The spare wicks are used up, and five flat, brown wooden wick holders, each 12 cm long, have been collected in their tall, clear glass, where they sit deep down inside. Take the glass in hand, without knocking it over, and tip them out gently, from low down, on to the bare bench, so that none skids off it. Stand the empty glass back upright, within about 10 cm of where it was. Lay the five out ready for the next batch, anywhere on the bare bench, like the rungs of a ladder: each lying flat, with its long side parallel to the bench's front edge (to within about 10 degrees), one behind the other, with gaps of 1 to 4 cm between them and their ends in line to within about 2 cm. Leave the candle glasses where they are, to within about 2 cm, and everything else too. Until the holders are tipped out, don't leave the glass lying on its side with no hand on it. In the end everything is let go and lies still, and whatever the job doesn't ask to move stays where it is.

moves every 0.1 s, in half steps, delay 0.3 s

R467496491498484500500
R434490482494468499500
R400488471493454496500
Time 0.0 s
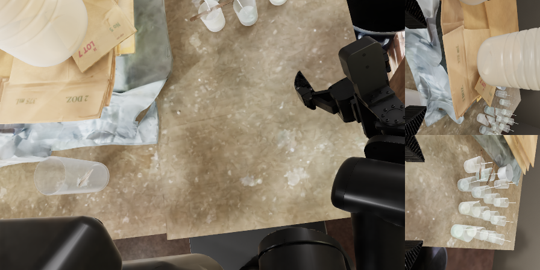C571 R507674318467558574591500541106e520662198 L324642265524559577596497472105e346640158

R380486467493446494500
R371488461496444491500
R374490459498446489500
R371496454501448488500
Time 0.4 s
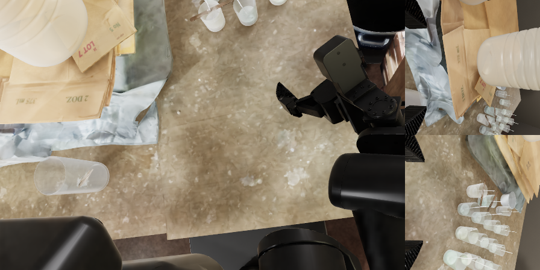C571 R492672314451562561579502562106e529659203 L324642265524559577596497472105e346640158

R373500455503452484500
R371506451510456482500
R372508449514458481500
R375518443520462482500
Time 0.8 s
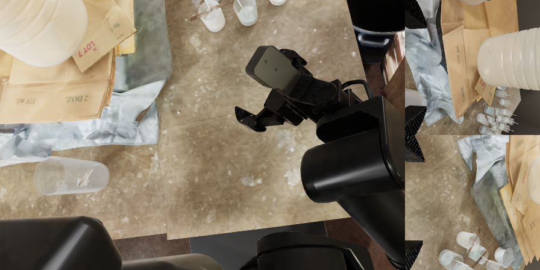C571 R467671306438567540552497585106e539655217 L324642265524559577596497472105e346640158

R377522444526466481500
R377532435532470484500
R378534438539472488500
R376542429538472496500
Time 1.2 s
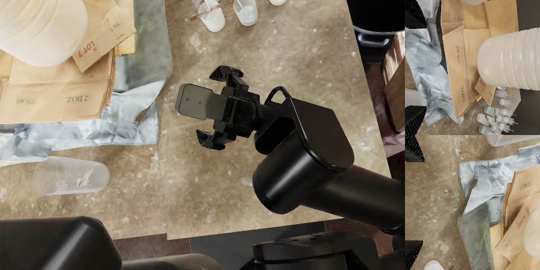C571 R442674297438571533528480594106e540653235 L324642265524559577596497472105e346640158

R377546433538474502500
R378548438532474511500
R378548440527472518500
R380542450513470525500
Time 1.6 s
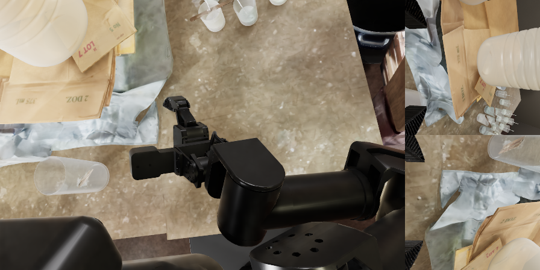C571 R419680288436563543512452587106e533654247 L324642265524559577596497472105e346640158

R379536454500468531500
R392524469480472535500
R401520473466472534500
R426512484456480525500
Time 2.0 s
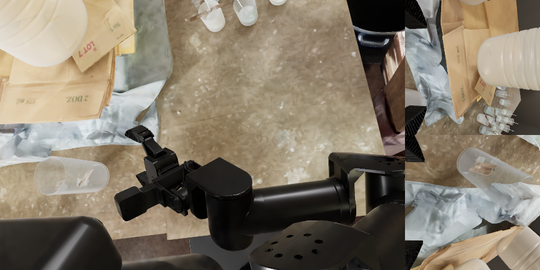C571 R393686276418545537503440580106e527657247 L324642265524559577596497472105e346640158

R444510486447486518500
R462506486446492513500
R475508484445496507500
R488506489460498504500
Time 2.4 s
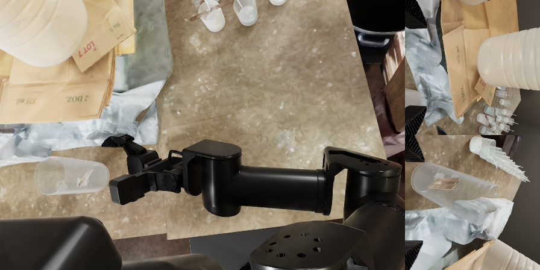C571 R374690269406532510498465594106e519660247 L324642265524559577596497472105e346640158

R495502497475500501500
R498502498488500499500
hold
hold
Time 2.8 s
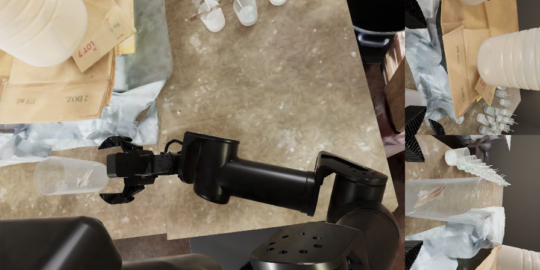C571 R370691266404528497495497600106e514663244 L324642265524559577596497472105e346640158

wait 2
R475506495
R447510491
R423516488
R412524492
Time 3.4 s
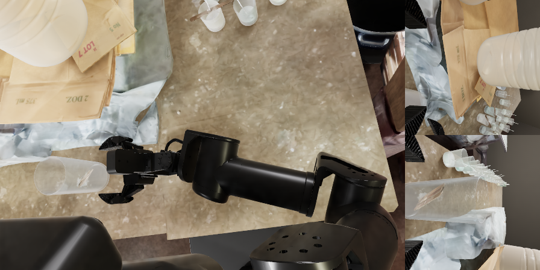C571 R369691266404528496496500600106e512664244 L324642265524559577596497472105e346640158

R417524495
R427520497
R451514498e453492519
R468508497e473490523
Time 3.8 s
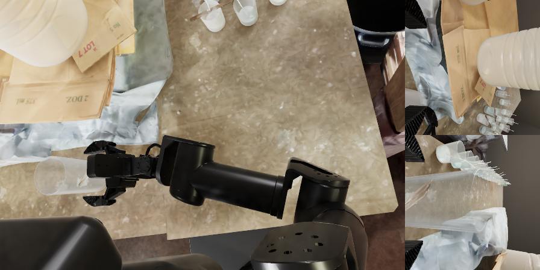C571 R354695264404528496496500600106e499666243 L324642265524559577596497472105e346640158

R485506501502500500460
R492500498502500500460
R498500498500500500460
R498500498500500500460e502496511
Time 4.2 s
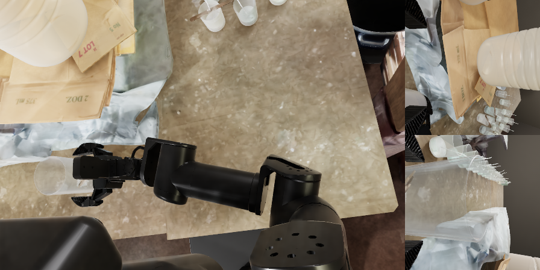C571 R345698264404528496496501600104e489665245 L324642265524559577596497472105e346640158

R500500498500500500460e502496511
R500500498502498500460
hold
hold
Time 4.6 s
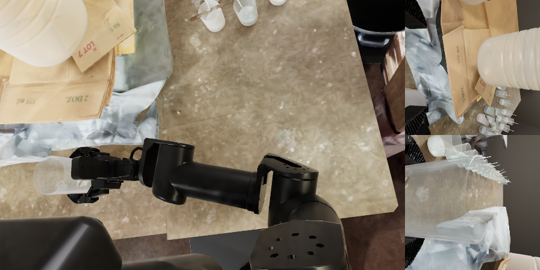C571 R344698263404528496496501600088e489665246 L324642265524559577596497472105e346640158

hold
hold
hold
hold
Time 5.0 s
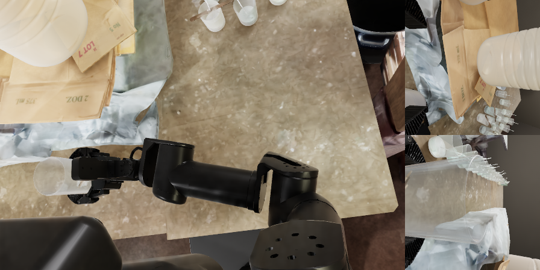C571 R345698263404528496496500600088e489664247 L324642265524559577596497472105e346640158

hold
R500488502
R500476502
R538466504512504513490
R574458507525510526490
R612476509534514523490
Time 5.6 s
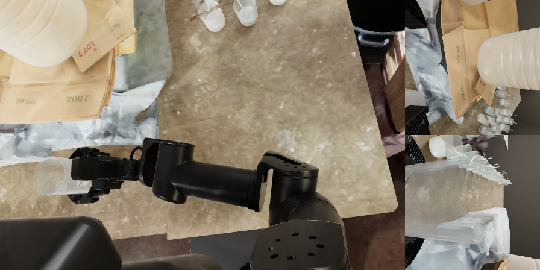C571 R345698263404529496496500600088e491664247 L324642265524559577596497472105e346640158

R625476508537516520490
R627470516540518514490
R627474520541518509490
R625478528541518498490
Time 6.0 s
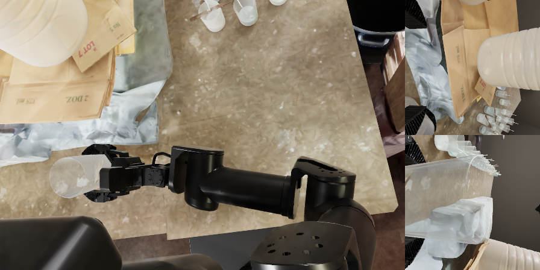C571 R362691267401515508505480598088e507664244 L324642265524559577596497472105e346640158

R626480535541520490490
R624480544543522480490e601448468
R623482546542522474490e593442466
R618480551541524470490
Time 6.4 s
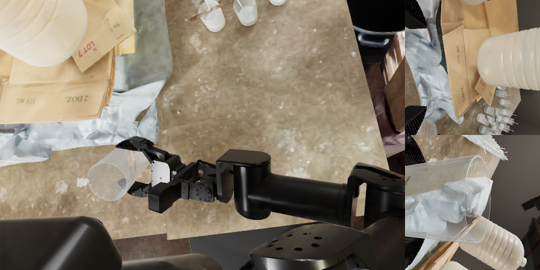C571 R388688273403508525518452586088e529658239 L324642265524559577596497472105e346640158

R613480554540522465490
R605478553537522461490
R603480556535522458490
R599482555531524459490
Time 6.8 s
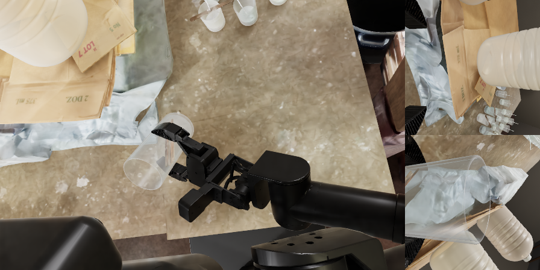C571 R413687283412517544517424563088e548647235 L324642265524559577596497472105e346640158

R596484557529526459490
R592486556527528459490
R592490556527532461490
R590494558525538467490e479536473
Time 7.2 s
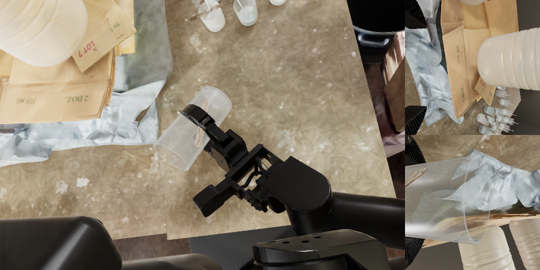C571 R435685296428529563499409541088e556637233 L324642265524559577596497472105e346640158

R584500558525542470490e461556471
R583506560524548474490
R581508560525550479490
R570512554526548485490
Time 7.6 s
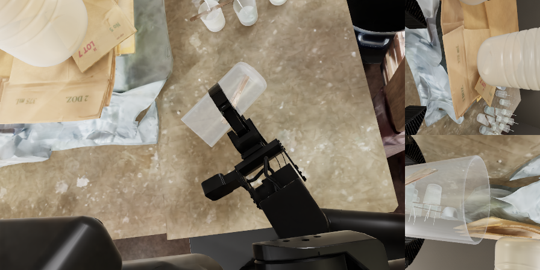C571 R454683308455532584480405525088e554640230 L324642265524559577596497472105e346640158

R565514552525548489490
R547508540520536494490e421556467
R531502529515524497490e440538463
R520500512506514499490
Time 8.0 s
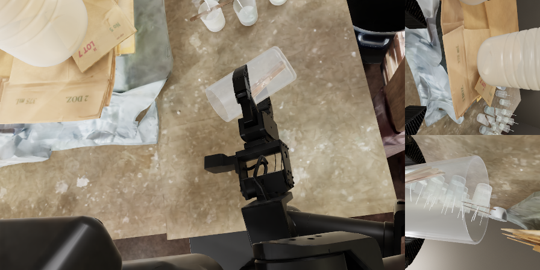C571 R470686319491520598473405517088e541653226 L324642265524559577596497472105e346640158

R509498504502506498490
R502492500
R502494500
R502492500
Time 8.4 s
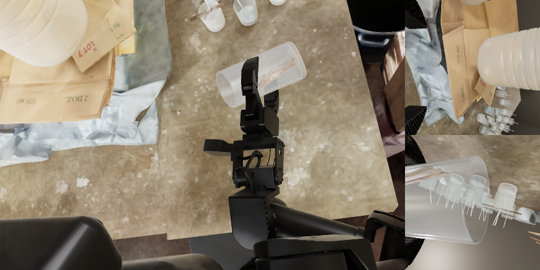C571 R475687324505513599472405514088e531660221 L324642265524559577596497472105e346640158

R502492502
R502494500
R500496500
hold
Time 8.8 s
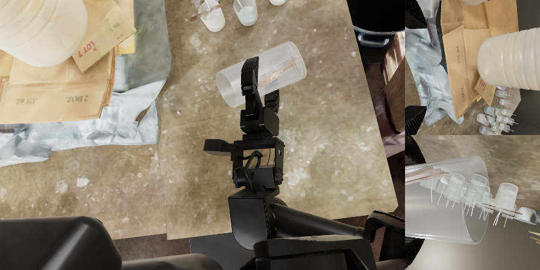C571 R476687324506513599472405514088e531661221 L324642265524559577596497472105e346640158

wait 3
R495502503500498492490
R489504506500498482490
R482510508499498477490
R482512508497496477490e484508490
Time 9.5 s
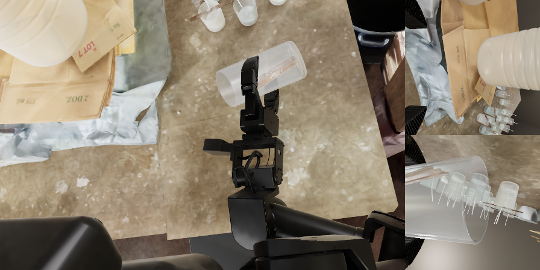C571 R476686324506512599471405513088e530661221 L324642265524559577596497472105e346640158

R486508518498498481490e487506495
R493504525499500487490
R487500532499498487490
R487496534499498487490
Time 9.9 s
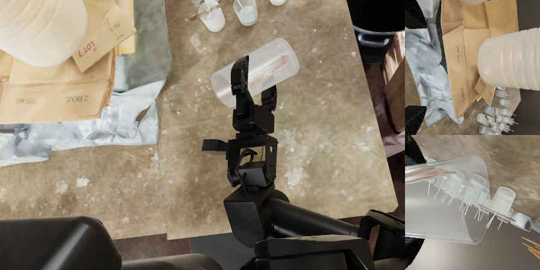C571 R472687326506512599457411513088e528662222 L324642265524559577596497472105e346640158

R489496534501500488490
R493494535500500490490
R494496538498498489490
R494494538500498490490
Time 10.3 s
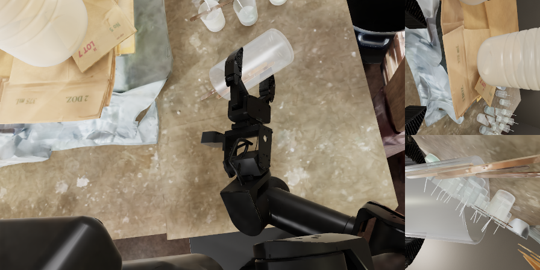C571 R470687331506512599449415514088e526663225 L324642265524559577596497472105e346640158

R513494535500500490490
R530494531500500492490
R541496529499500494490
R539492529501500494490
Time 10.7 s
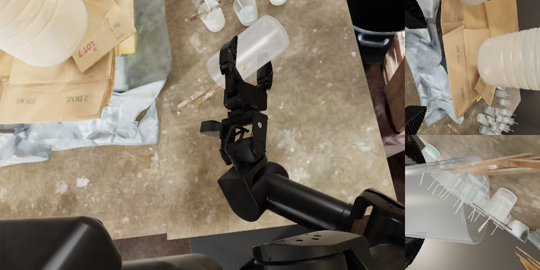C571 R468686338506512599443419513088e526662229 L324642265524559577596497472105e346640158

R546498524
R557504520
R566506516
R567506514
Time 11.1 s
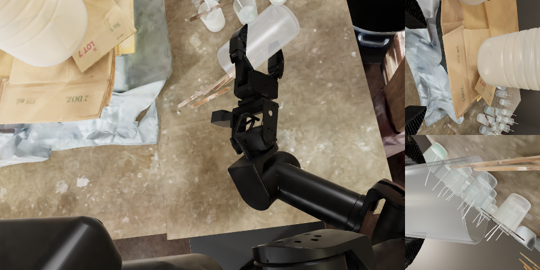C571 R475686344506512599440421513088e530660232 L324642265524559577596497472105e346640158

R551504511
R536502505
R516500501
R510500500
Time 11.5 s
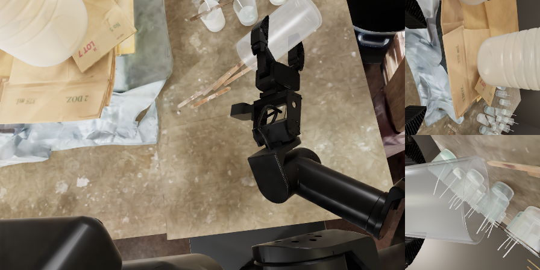C571 R487687347506512599440421513088e537656232 L324642265524559577596497472105e346640158

hold
R504500501
R504500501
R504500501
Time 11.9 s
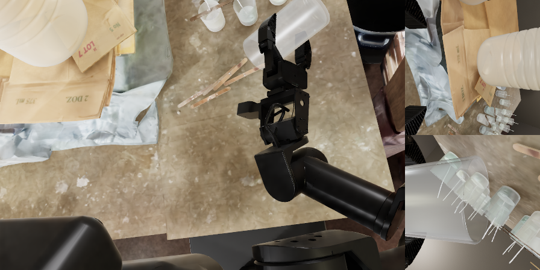C571 R490687347506512599440421513088e539654232 L324642265524559577596497472105e346640158

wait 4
R479504473494486509490
R456506446490472518490
R425510417482460527490
R406512401477454534490
R397504397475454540490
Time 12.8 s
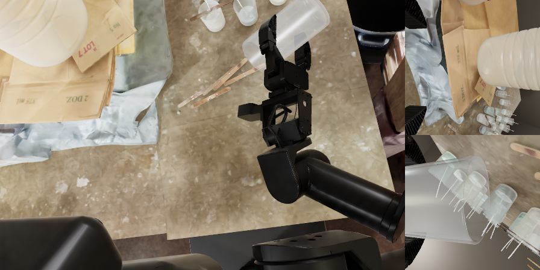C571 R488687345500514599443419511088e542652231 L324642265524559577596497472105e346640158

R397504399475456542490
R396500403473458543490
R397498407471460543490
R394494410470460545490
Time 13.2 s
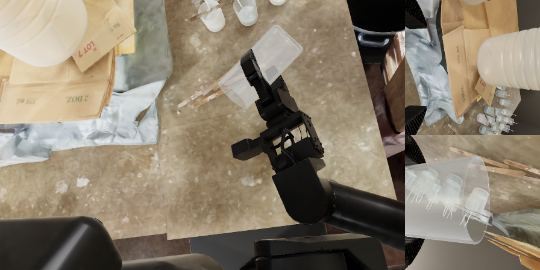C571 R470689326465525590463408511088e554641227 L324642265524559577596497472105e346640158

R394494412468462546490
R394492419465464548490
R396492423463466548490
R389490424460468547490e461554500
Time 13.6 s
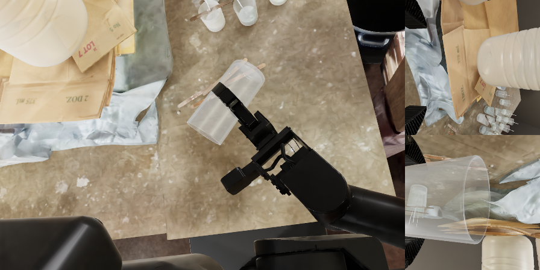C571 R448689307433526570489404525088e558635227 L324642265524559577596497472105e346640158

R387492423458470546490e447566499
R384490429455474542490
R382494430451474537490
R375492433451478531490
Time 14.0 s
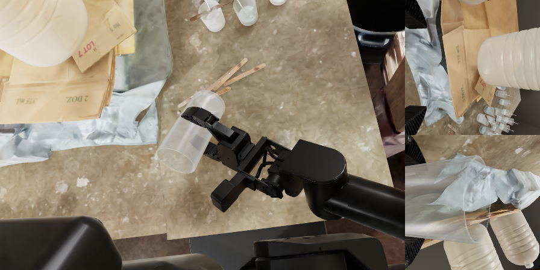C571 R426688290412516545511415551089e553641229 L324642265524559577596497472105e346640158

R372496436452480525490
R369496442452482516490
R368500448451482508490
R366504456453482498490e393548494
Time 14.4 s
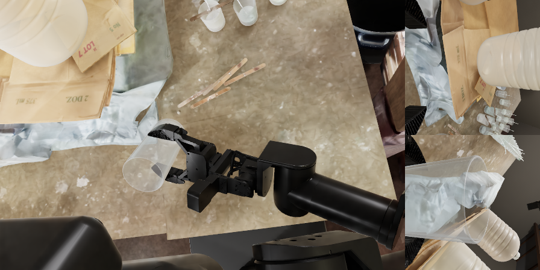C571 R403688278404508526517441579089e539655230 L324642265524559577596497472105e346640158

R363506459455484493490e384540496
R365504470456486487490
R365508472459484483490
R394500480470488488490
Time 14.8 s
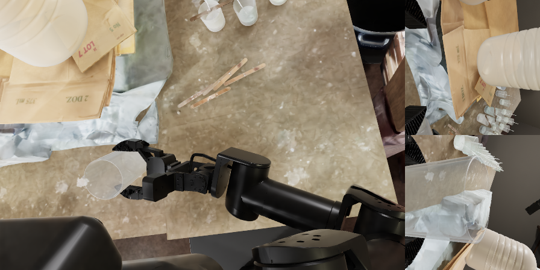C571 R378692268402514511507472596089e519664231 L324642265524559577596497472105e346640158

R423496486481492492490
R463508490491494496490
R483512492e490494527
R493512492e503494525
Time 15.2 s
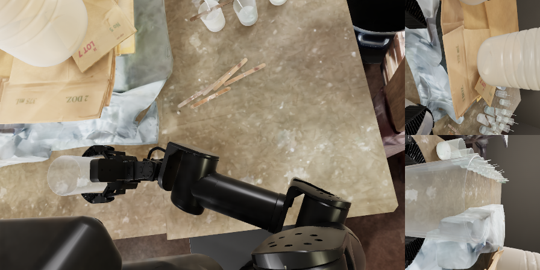C571 R356695264404527498498497600089e498668235 L324642265524559577596497472105e346640158

R495508493
R497502493
R498502491
R498502491
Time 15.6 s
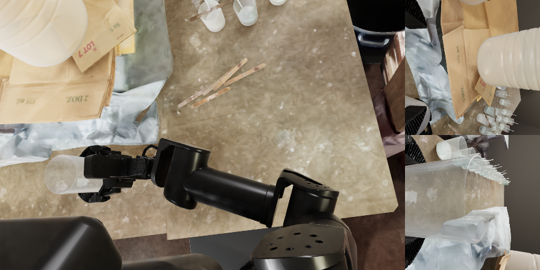C571 R353698264404528496496500600089e495667239 L324642265524559577596497472105e346640158

R498502491
R498502491
R498502491
R499502494
R499502496
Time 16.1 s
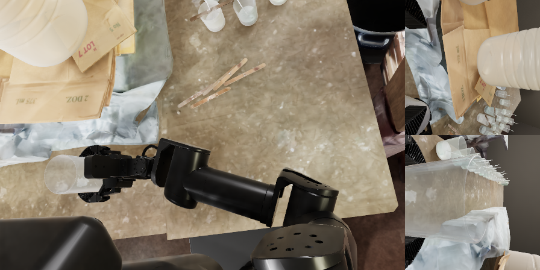C571 R352698264404528496496500600089e495667239 L324642265524559577596497472105e346640158

R499502496
R499502496
hold
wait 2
R500502500500500500518
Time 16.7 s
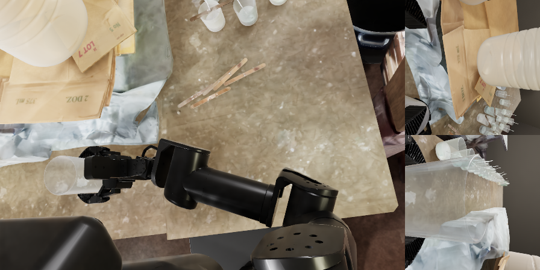C571 R352698264404527496496500600089e495667239 L324642265524559577596497472105e346640158

R500502500500500500518
R524494501500500500516
R548480504500502500509e552494513
R586474510e590490509
R610466511
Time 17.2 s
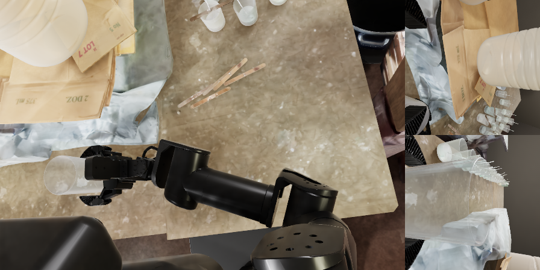C571 R353698263404528495495500600100e497667239 L324642265524559577596497472105e346640158

R622466511510490480500
R622472511519480459500
R602458540524476454500
R589464562523478450500
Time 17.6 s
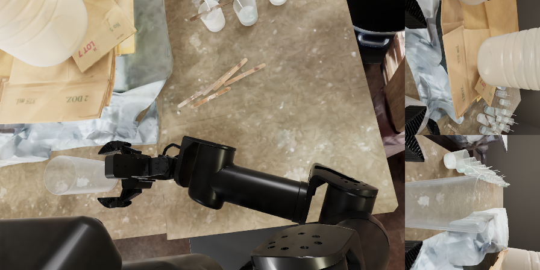C571 R371695263405532494494501600106e511664242 L324642265524559577596497472105e346640158

R579470592523480450500e479434620
R573476609521478449500e467416626
R566486622518480453500
R565494630517480457500
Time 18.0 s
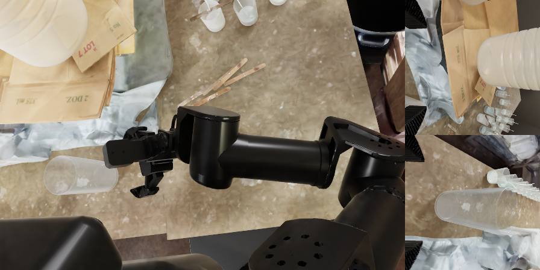C571 R392692269425564485477495597106e519653259 L324642265524559577596497472105e346640158

R573508630514482460500
R574512626512482462500
R584520618511482466500
R586522614513482468500
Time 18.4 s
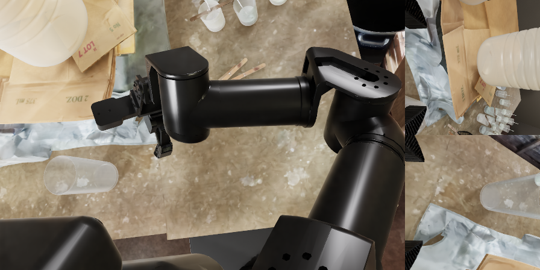C571 R407691291453586482460497591106e515636280 L324642265524559577596497472105e346640158

R597528604510484471460
R599530601512484474460
R607534592513486478460
R609536582514486481467e526494495
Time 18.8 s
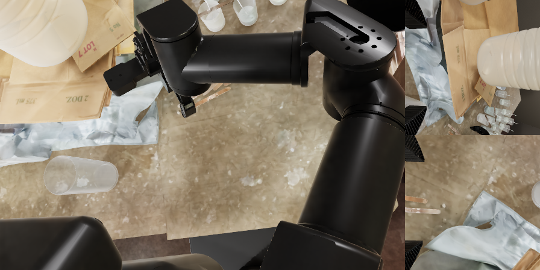C571 R424696312477596483447502585104e513621288 L324642265524559577596497472105e346640158

R612538572516490483484e535502489
R604538561517492487493
R579530541514494491500
R554518526509496494500
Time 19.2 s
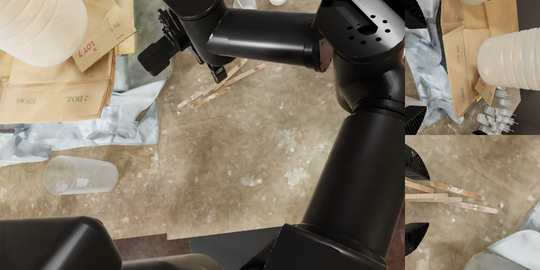C571 R445703330494599491439503579061e517617289 L324642265524559577596497472105e346640158

R520506510504496499500
R507500506
R499498504
hold
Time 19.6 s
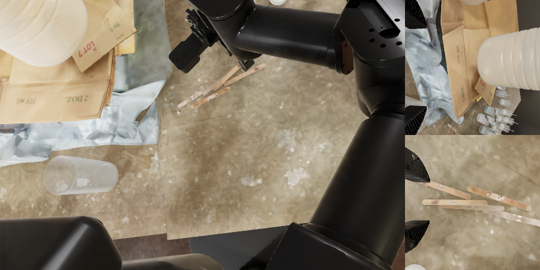C571 R459709337500600499436501577056e523617287 L324642265524559577596497472105e346640158

hold
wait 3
R498516500502500500465
R498534500500500500465
R499542496498500500473
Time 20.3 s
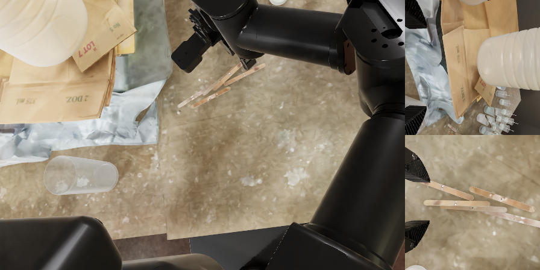C571 R459709337500600500435500576056e523617287 L324642265524559577596497472105e346640158

R497538495500500500489
R498530498
R499528496
R498516498498500498486
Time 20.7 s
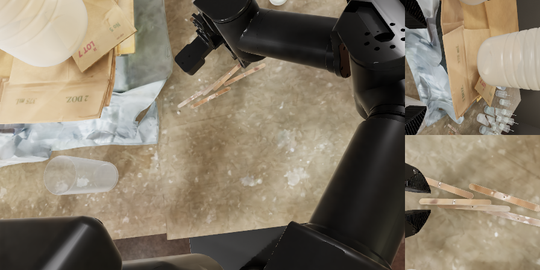C571 R459714338500600500435499576024e522619287 L324642265524559577596497472105e346640158

R496506497498500498486
R496502497500500500489
hold
hold
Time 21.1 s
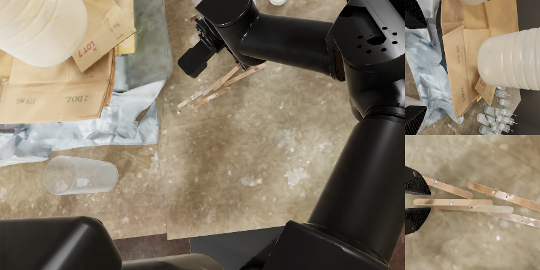C571 R459718338500600500436500577015e520621286 L324642265524559577596497472105e346640158

hold
hold
R502490500
R502478502
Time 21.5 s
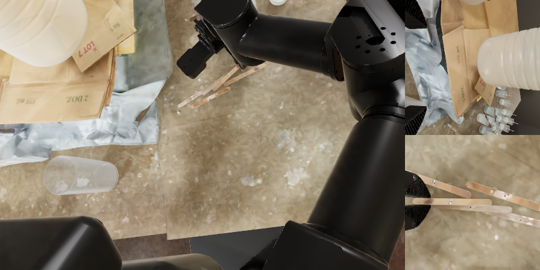C571 R459718338500600500436500577009e520621286 L324642265524559577596497472105e346640158

R498476508500520500500
R495480513502542500500
R487490514502556502500
R481502512500564502500
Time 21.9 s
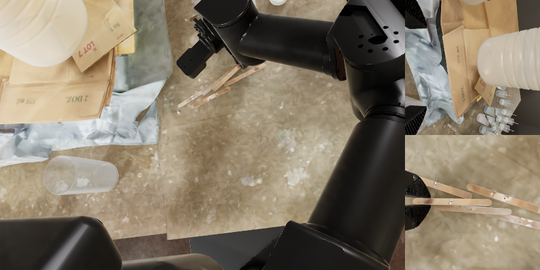C571 R460716338501600500438501578009e520621286 L324642265524559577596497472105e346640158

R485510511500552502500
R488512508500538502500
R495514503500520502500
R494512501500506502500
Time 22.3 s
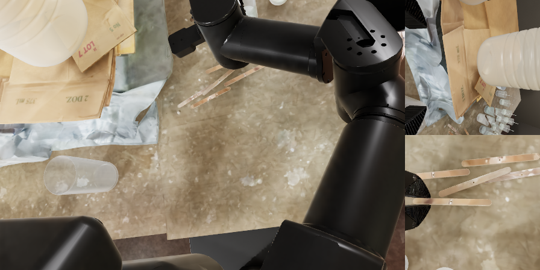C571 R459715341501600500473500596009e516624287 L324642265524559577596497472105e346640158

R496508499500500500511
R494502501500500500511
R494500501500500502509
R495502497
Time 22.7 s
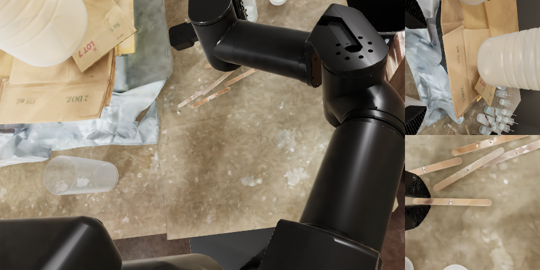C571 R459718341501600500486500599010e513626286 L324642265524559577596497472105e346640158

R496502497
hold
hold
R498490498
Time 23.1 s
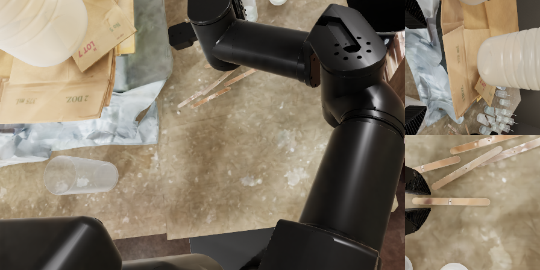C571 R458718342500600500486500599019e512626287 L324642265524559577596497472105e346640158

R498478498
R481472474500490498500
R464472447502478498500
R444482417502472500500
R442492406502476500500
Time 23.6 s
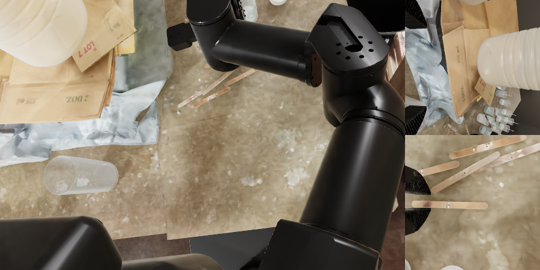C571 R457716340500600499485501599019e513626287 L324642265524559577596497472105e346640158

R449498422500478500500
R458504438500478500500
R481500474502488500500
R493498492
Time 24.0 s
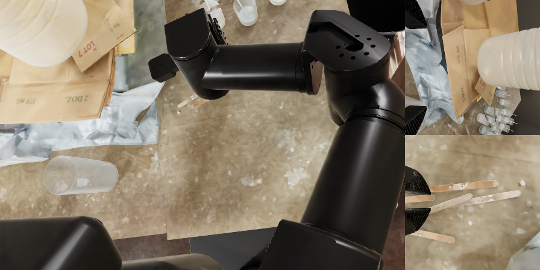C571 R447714324500600500469500595019e514626286 L324642265524559577596497472105e346640158

R499496504
R501498506
R501498506
R501498506
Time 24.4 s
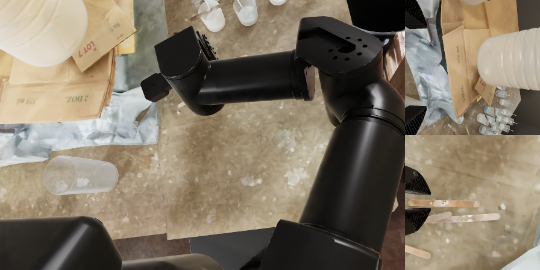C571 R443714318500600500462500592019e513627286 L324642265524559577596497472105e346640158

R501498504
R501498504
R500508502
R498520500
R496524497
R497524495
R498514498498498500488
R497506495498498500488
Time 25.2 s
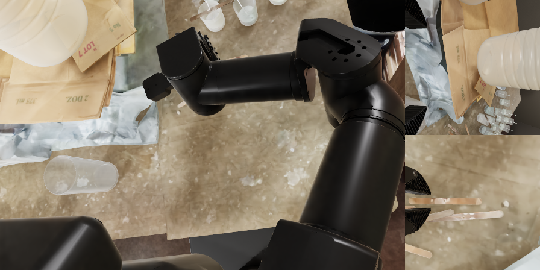C571 R444716319500600501463499593019e513627286 L324642265524559577596497472105e346640158

R496504497500500500491
R499504496
R499504496
R499504496
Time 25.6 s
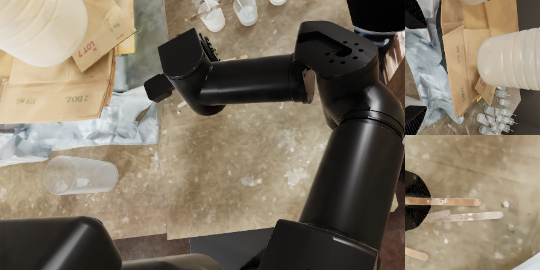C571 R443718319500600500462500593010e512628286 L324642265524559577596497472105e346640158

R499504496
R499504496
R499504496
R499504496
R499504496
R499504496
R499504496
R499504496
R499504496
R498492498
R500478498
R538476473500516500500
R576482450500532500500
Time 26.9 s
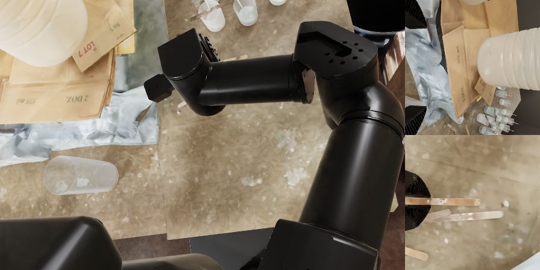C571 R443718319500600500462500593010e513628285 L324642265524559577596497472105e346640158

R580506441498534500500
R560518447498530502500
R529520467498516502500
R509518486
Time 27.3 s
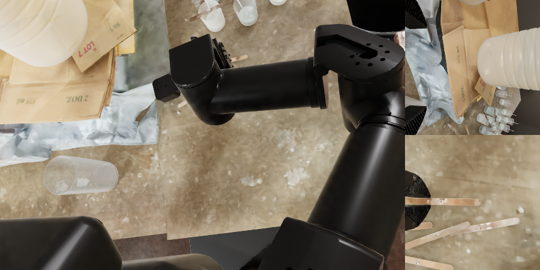C571 R453715313501600501476499597010e519629283 L324642265524559577596497472105e346640158

R496508497500500502512
R498504498500500500512
R498502498500500500510
R499502496
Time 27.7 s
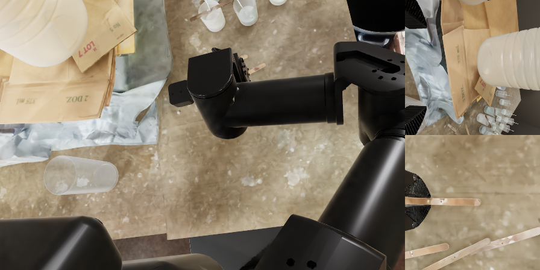C571 R459718308500600500486500599011e525632279 L324642265524559577596497472105e346640158

R499502496
R499502496
R499502496
R499502496
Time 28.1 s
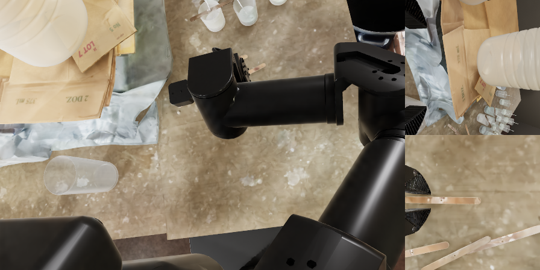C571 R459718309500600501487499599021e525632279 L324642265524559577596497472105e346640158

R499502496
R499502496
R499502496
R499502496
R499502496
R499502496
R499502496
R499490496
R499480496
R500472531500488500500
R503472564502478500500
R510480596504476499500
R511490604504478499500
R512496588504480499500
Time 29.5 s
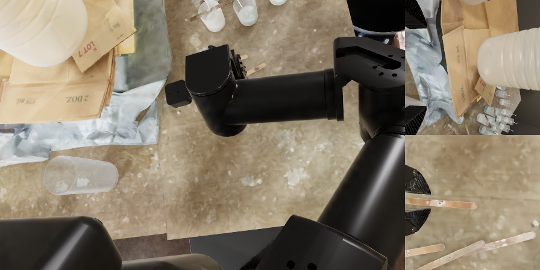C571 R458715309500600498480502598021e525630280 L324642265524559577596497472105e346640158

R507500565502480500500
R505500536502490500500
R502496519
R498496508
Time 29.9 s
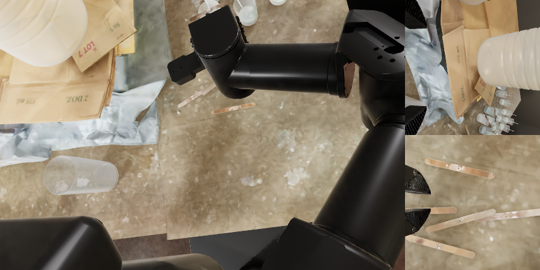C571 R459714326500600499464501593021e524624284 L324642265524559577596497472105e346640158

R498496508
R500496508
R501496506
R499496506
R499496504
hold
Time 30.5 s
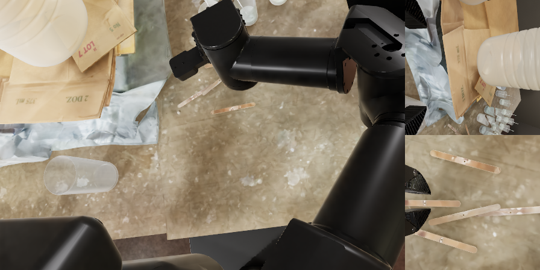C571 R460714328500600500462500592021e524623284 L324642265524559577596497472105e346640158

hold
hold
hold
R500510500
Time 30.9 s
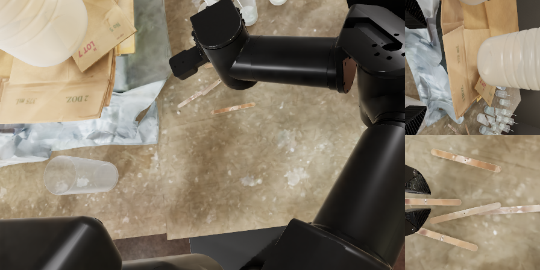C571 R460714329500600500462500592021e524623284 L324642265524559577596497472105e346640158

R500520498
R501526496
R499526496
R501518496498498500486
R501508496498498500486
R500504498500498500490
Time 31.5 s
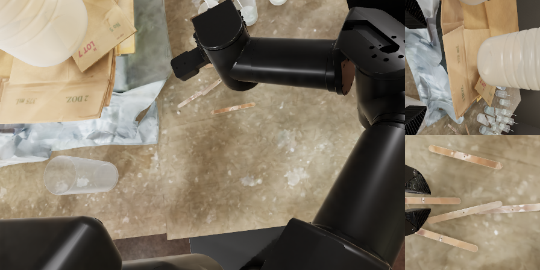C571 R460717329500600501462499593021e523624284 L324642265524559577596497472105e346640158

R500504498
R500504498
R503504496
R503502496
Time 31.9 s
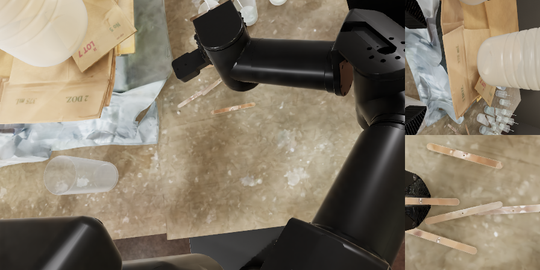C571 R459718329500600501461499592010e523625284 L324642265524559577596497472105e346640158

R500502498
R500502498
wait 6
R502490498
R502478500
R478476469500518500500
R452478439502536500500
R435498421500534502500
R445514433498528502500
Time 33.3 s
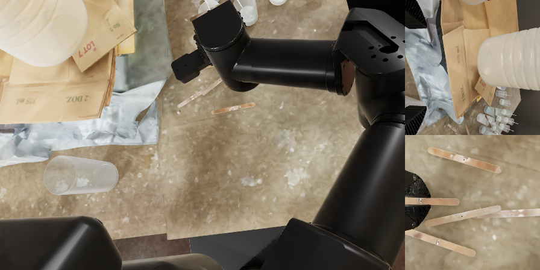C571 R460716328500600500463500593010e523625284 L324642265524559577596497472105e346640158

R472518466498516502500
R486514487
R498504502502502500512
R499502504502502500512
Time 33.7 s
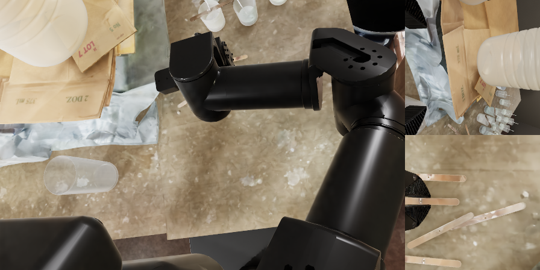C571 R451717316501600500484500599010e516630283 L324642265524559577596497472105e346640158

R500502502500500500510
R501502496498500500505
R501502496
R499502494
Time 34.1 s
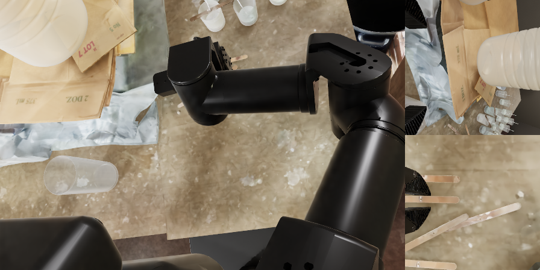C571 R450718316500600501486499599018e515632283 L324642265524559577596497472105e346640158

R499502494
R499502494
R501502496
R501502496
R499502494
R499502494
R501502496
R501502496
R501502496
R501490496
R501480496
R491474514502482500500
R484472536502464500500
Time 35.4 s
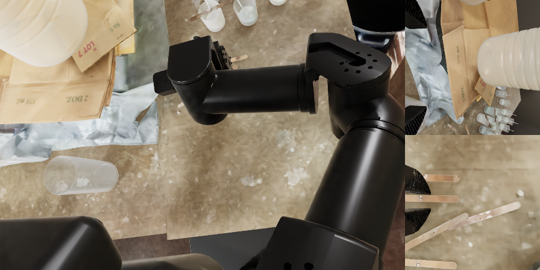C571 R450718315500600500486500599021e515632283 L324642265524559577596497472105e346640158

R477480561502448500500
R473486580504442501500
R483494564504454499500
R489496541504466499500
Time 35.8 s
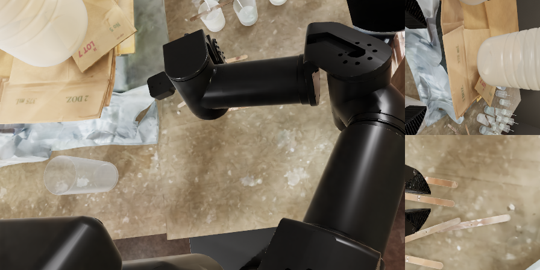C571 R447715317500600498467502594021e515627285 L324642265524559577596497472105e346640158

R496498520502484500500
R498496512
R496494507
R494494507
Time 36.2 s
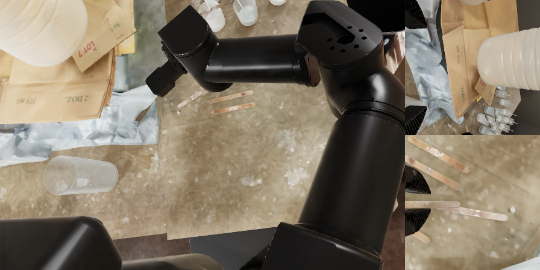C571 R444715326501600499441501580021e513622288 L324642265524559577596497472105e346640158

R494494507
R495494505
R497494505
R497496504
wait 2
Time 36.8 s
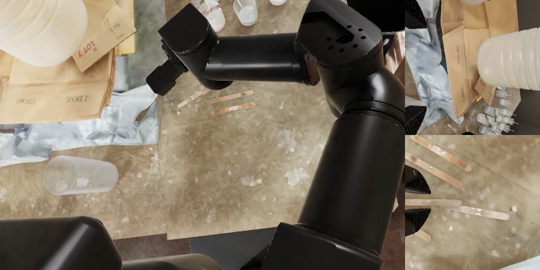C571 R444715327500600499440501580021e513622289 L324642265524559577596497472105e346640158

hold
R500510500
R500520498
R503526496
R503526495
R503516496500500500486
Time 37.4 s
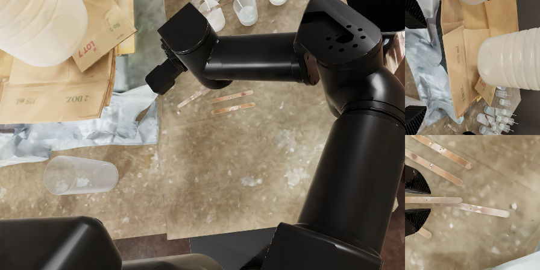C571 R443715327500600500440500580021e512622288 L324642265524559577596497472105e346640158

R503508496500500500486
R502504498500500498489
R505504497
R505504497
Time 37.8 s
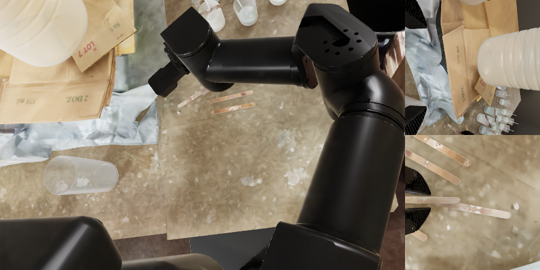C571 R443718327500600500440499580014e512623288 L324642265524559577596497472105e346640158

R505504497
R502504498
R502504498
R502504498
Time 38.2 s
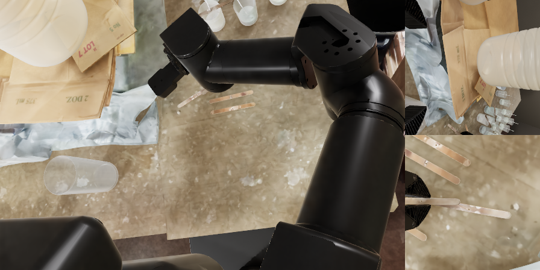C571 R443718327500600501440499580010e512623288 L324642265524559577596497472105e346640158

R502504498
R502504498
R502504498
R502504498
R502504498
R502504498
R504490499
R504478501
R507476508500518500500
R509478516500538502500
R512490519500552502500
R516502522502558502500
R509510516502548502500
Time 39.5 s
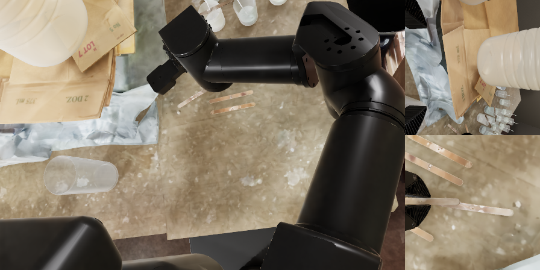C571 R445715328501600500447500585010e512623288 L324642265524559577596497472105e346640158

R502512509500536502500
R495512503498518502500
R496512501500506502500
R497506504500502500512
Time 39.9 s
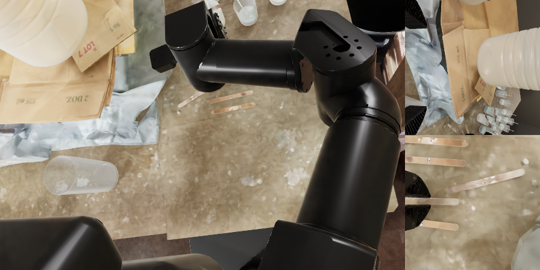C571 R448716331501600501481499598010e510627287 L324642265524559577596497472105e346640158

R496502501500500500512
R496502499500500500510
R497502495500500500505
R497502495
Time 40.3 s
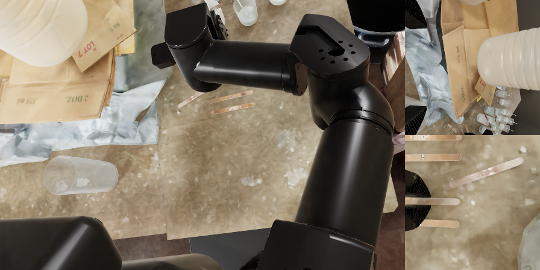C571 R448718332500600500486500599014e508628286 L324642265524559577596497472105e346640158

R497502495
R497502495
R499502496
R499502496
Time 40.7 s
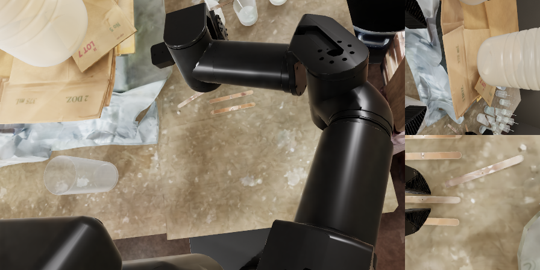C571 R448718332501600501486499599021e508628286 L324642265524559577596497472105e346640158

R499502496
R499502496
R499502496
R499502496
R499502496
R499502496
R499490496
R499478496
R474472488500486500500
R449472479502472500500
R417480458504466503500
R404488449504466503500
R421496457502468500500
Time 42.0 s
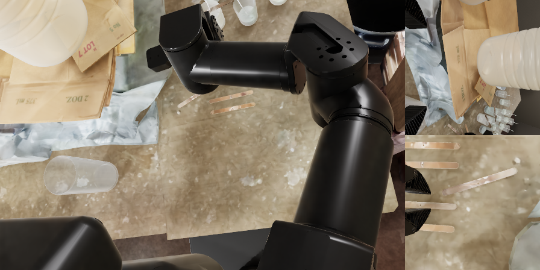C571 R445715328501600499480501598021e507627287 L324642265524559577596497472105e346640158

R445498472502472500500
R475498493502486500500
R493496505
R500494510
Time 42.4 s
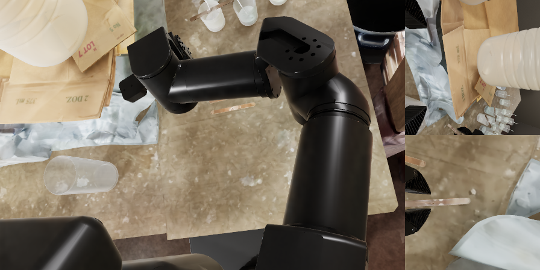C571 R429715318500600499458501591021e500627288 L324642265524559577596497472105e346640158

R498494510
R498494510
R498494508
R499496506
R499498504
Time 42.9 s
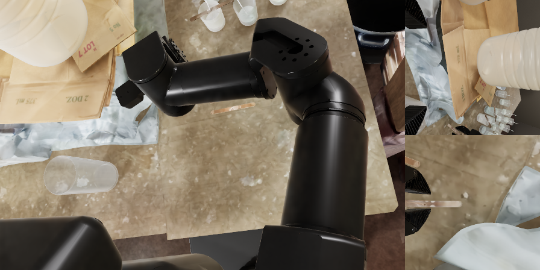C571 R427715317500600499454501589021e498626289 L324642265524559577596497472105e346640158

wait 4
R500512500
R500526498
R501528494
R501522494
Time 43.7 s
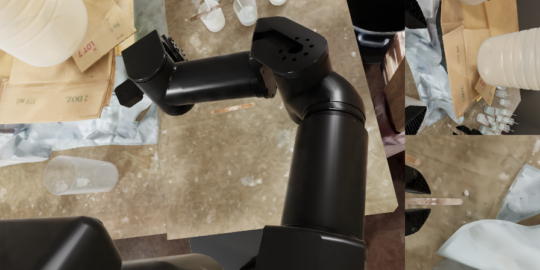C571 R427714318500600500454500589021e498626289 L324642265524559577596497472105e346640158

R501512496500500500486
R501504496500500500486
R501504496500500498489
R503502496
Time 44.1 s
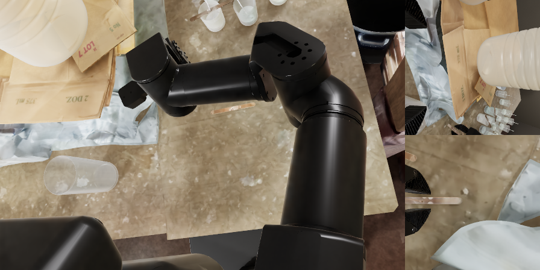C571 R427718318500600500454500589020e498628288 L324642265524559577596497472105e346640158

R503502496
R503504496
R503504496
R503502496
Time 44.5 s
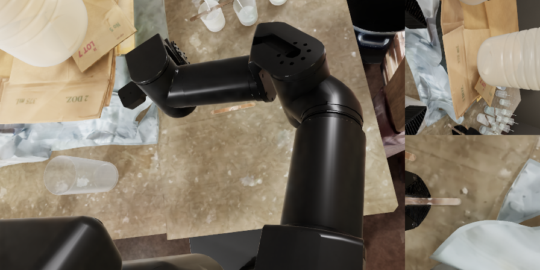C571 R427718318500600501454499589010e497628288 L324642265524559577596497472105e346640158

R503502496
R502502498
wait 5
R502490500
R502476500
R529474510500514502500
R554476524502528502500
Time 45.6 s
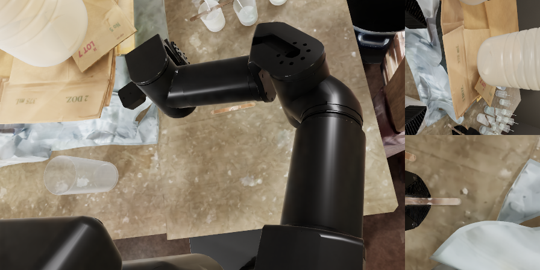C571 R427718318500600501454500589010e498628288 L324642265524559577596497472105e346640158

R584488530502534500500
R590496527502534502500
R577506522502530502500
R554512517502528502500
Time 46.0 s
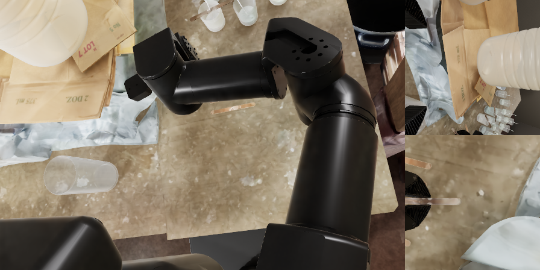C571 R435715319501600500466501594010e503627288 L324642265524559577596497472105e346640158

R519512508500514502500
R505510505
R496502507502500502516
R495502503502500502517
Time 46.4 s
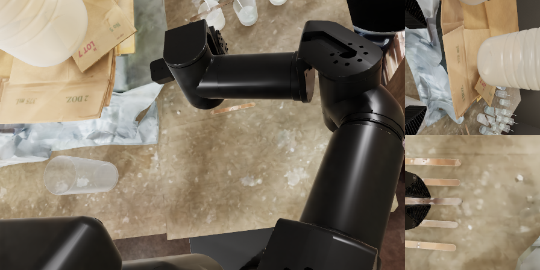C571 R449717323501600500485501599007e512629285 L324642265524559577596497472105e346640158

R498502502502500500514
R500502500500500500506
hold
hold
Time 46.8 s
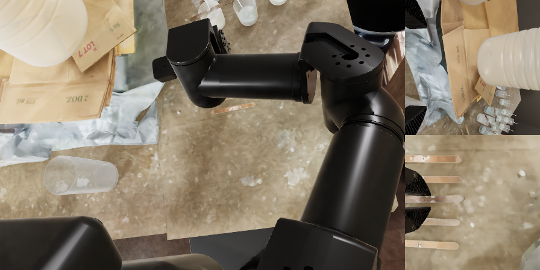C571 R449718323500600500486500599018e513630285 L324642265524559577596497472105e346640158

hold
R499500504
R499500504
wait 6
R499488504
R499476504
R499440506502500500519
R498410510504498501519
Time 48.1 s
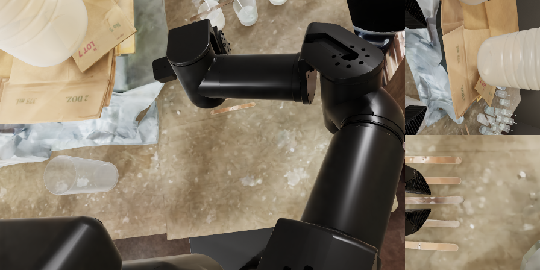C571 R449718323500600499486501599021e513629285 L324642265524559577596497472105e346640158

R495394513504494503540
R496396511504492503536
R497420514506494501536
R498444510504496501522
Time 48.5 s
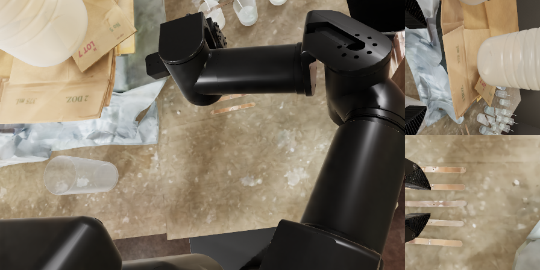C571 R450707322501600498484502599039e514624287 L324642265524559577596497472105e346640158

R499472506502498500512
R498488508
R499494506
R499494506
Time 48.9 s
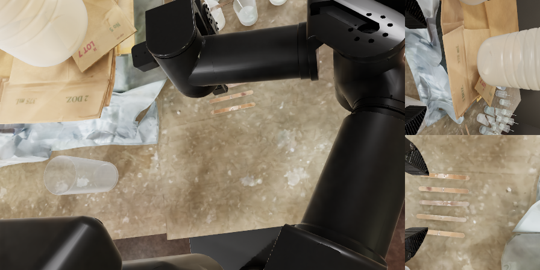C571 R449694322501600499481501598078e516616290 L324642265524559577596497472105e346640158

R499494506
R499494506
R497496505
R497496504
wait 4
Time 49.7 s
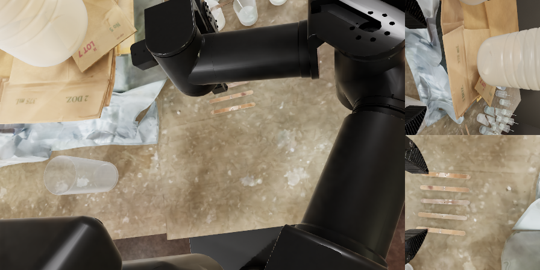C571 R449693323500600500481500598080e516615290 L324642265524559577596497472105e346640158

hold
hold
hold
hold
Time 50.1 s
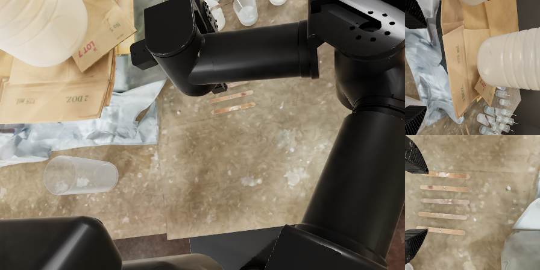C571 R449693323500600500481500598080e516615290 L324642265524559577596497472105e346640158

hold
hold
hold
hold
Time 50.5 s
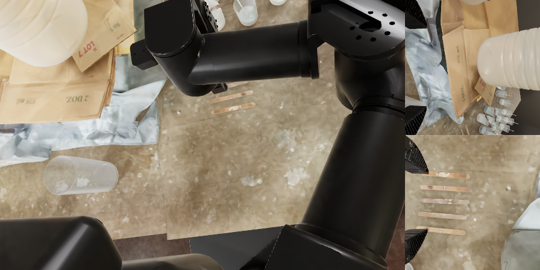C571 R449693323500600500481500598080e516615290 L324642265524559577596497472105e346640158

hold
hold
hold
hold
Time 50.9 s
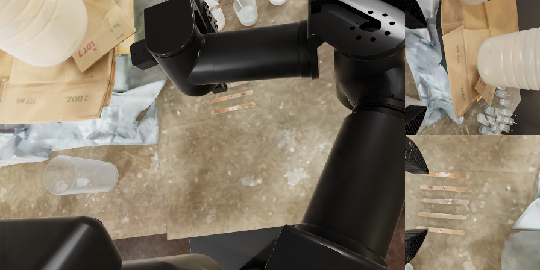C571 R449693323500600500481500598080e516615290 L324642265524559577596497472105e346640158

done
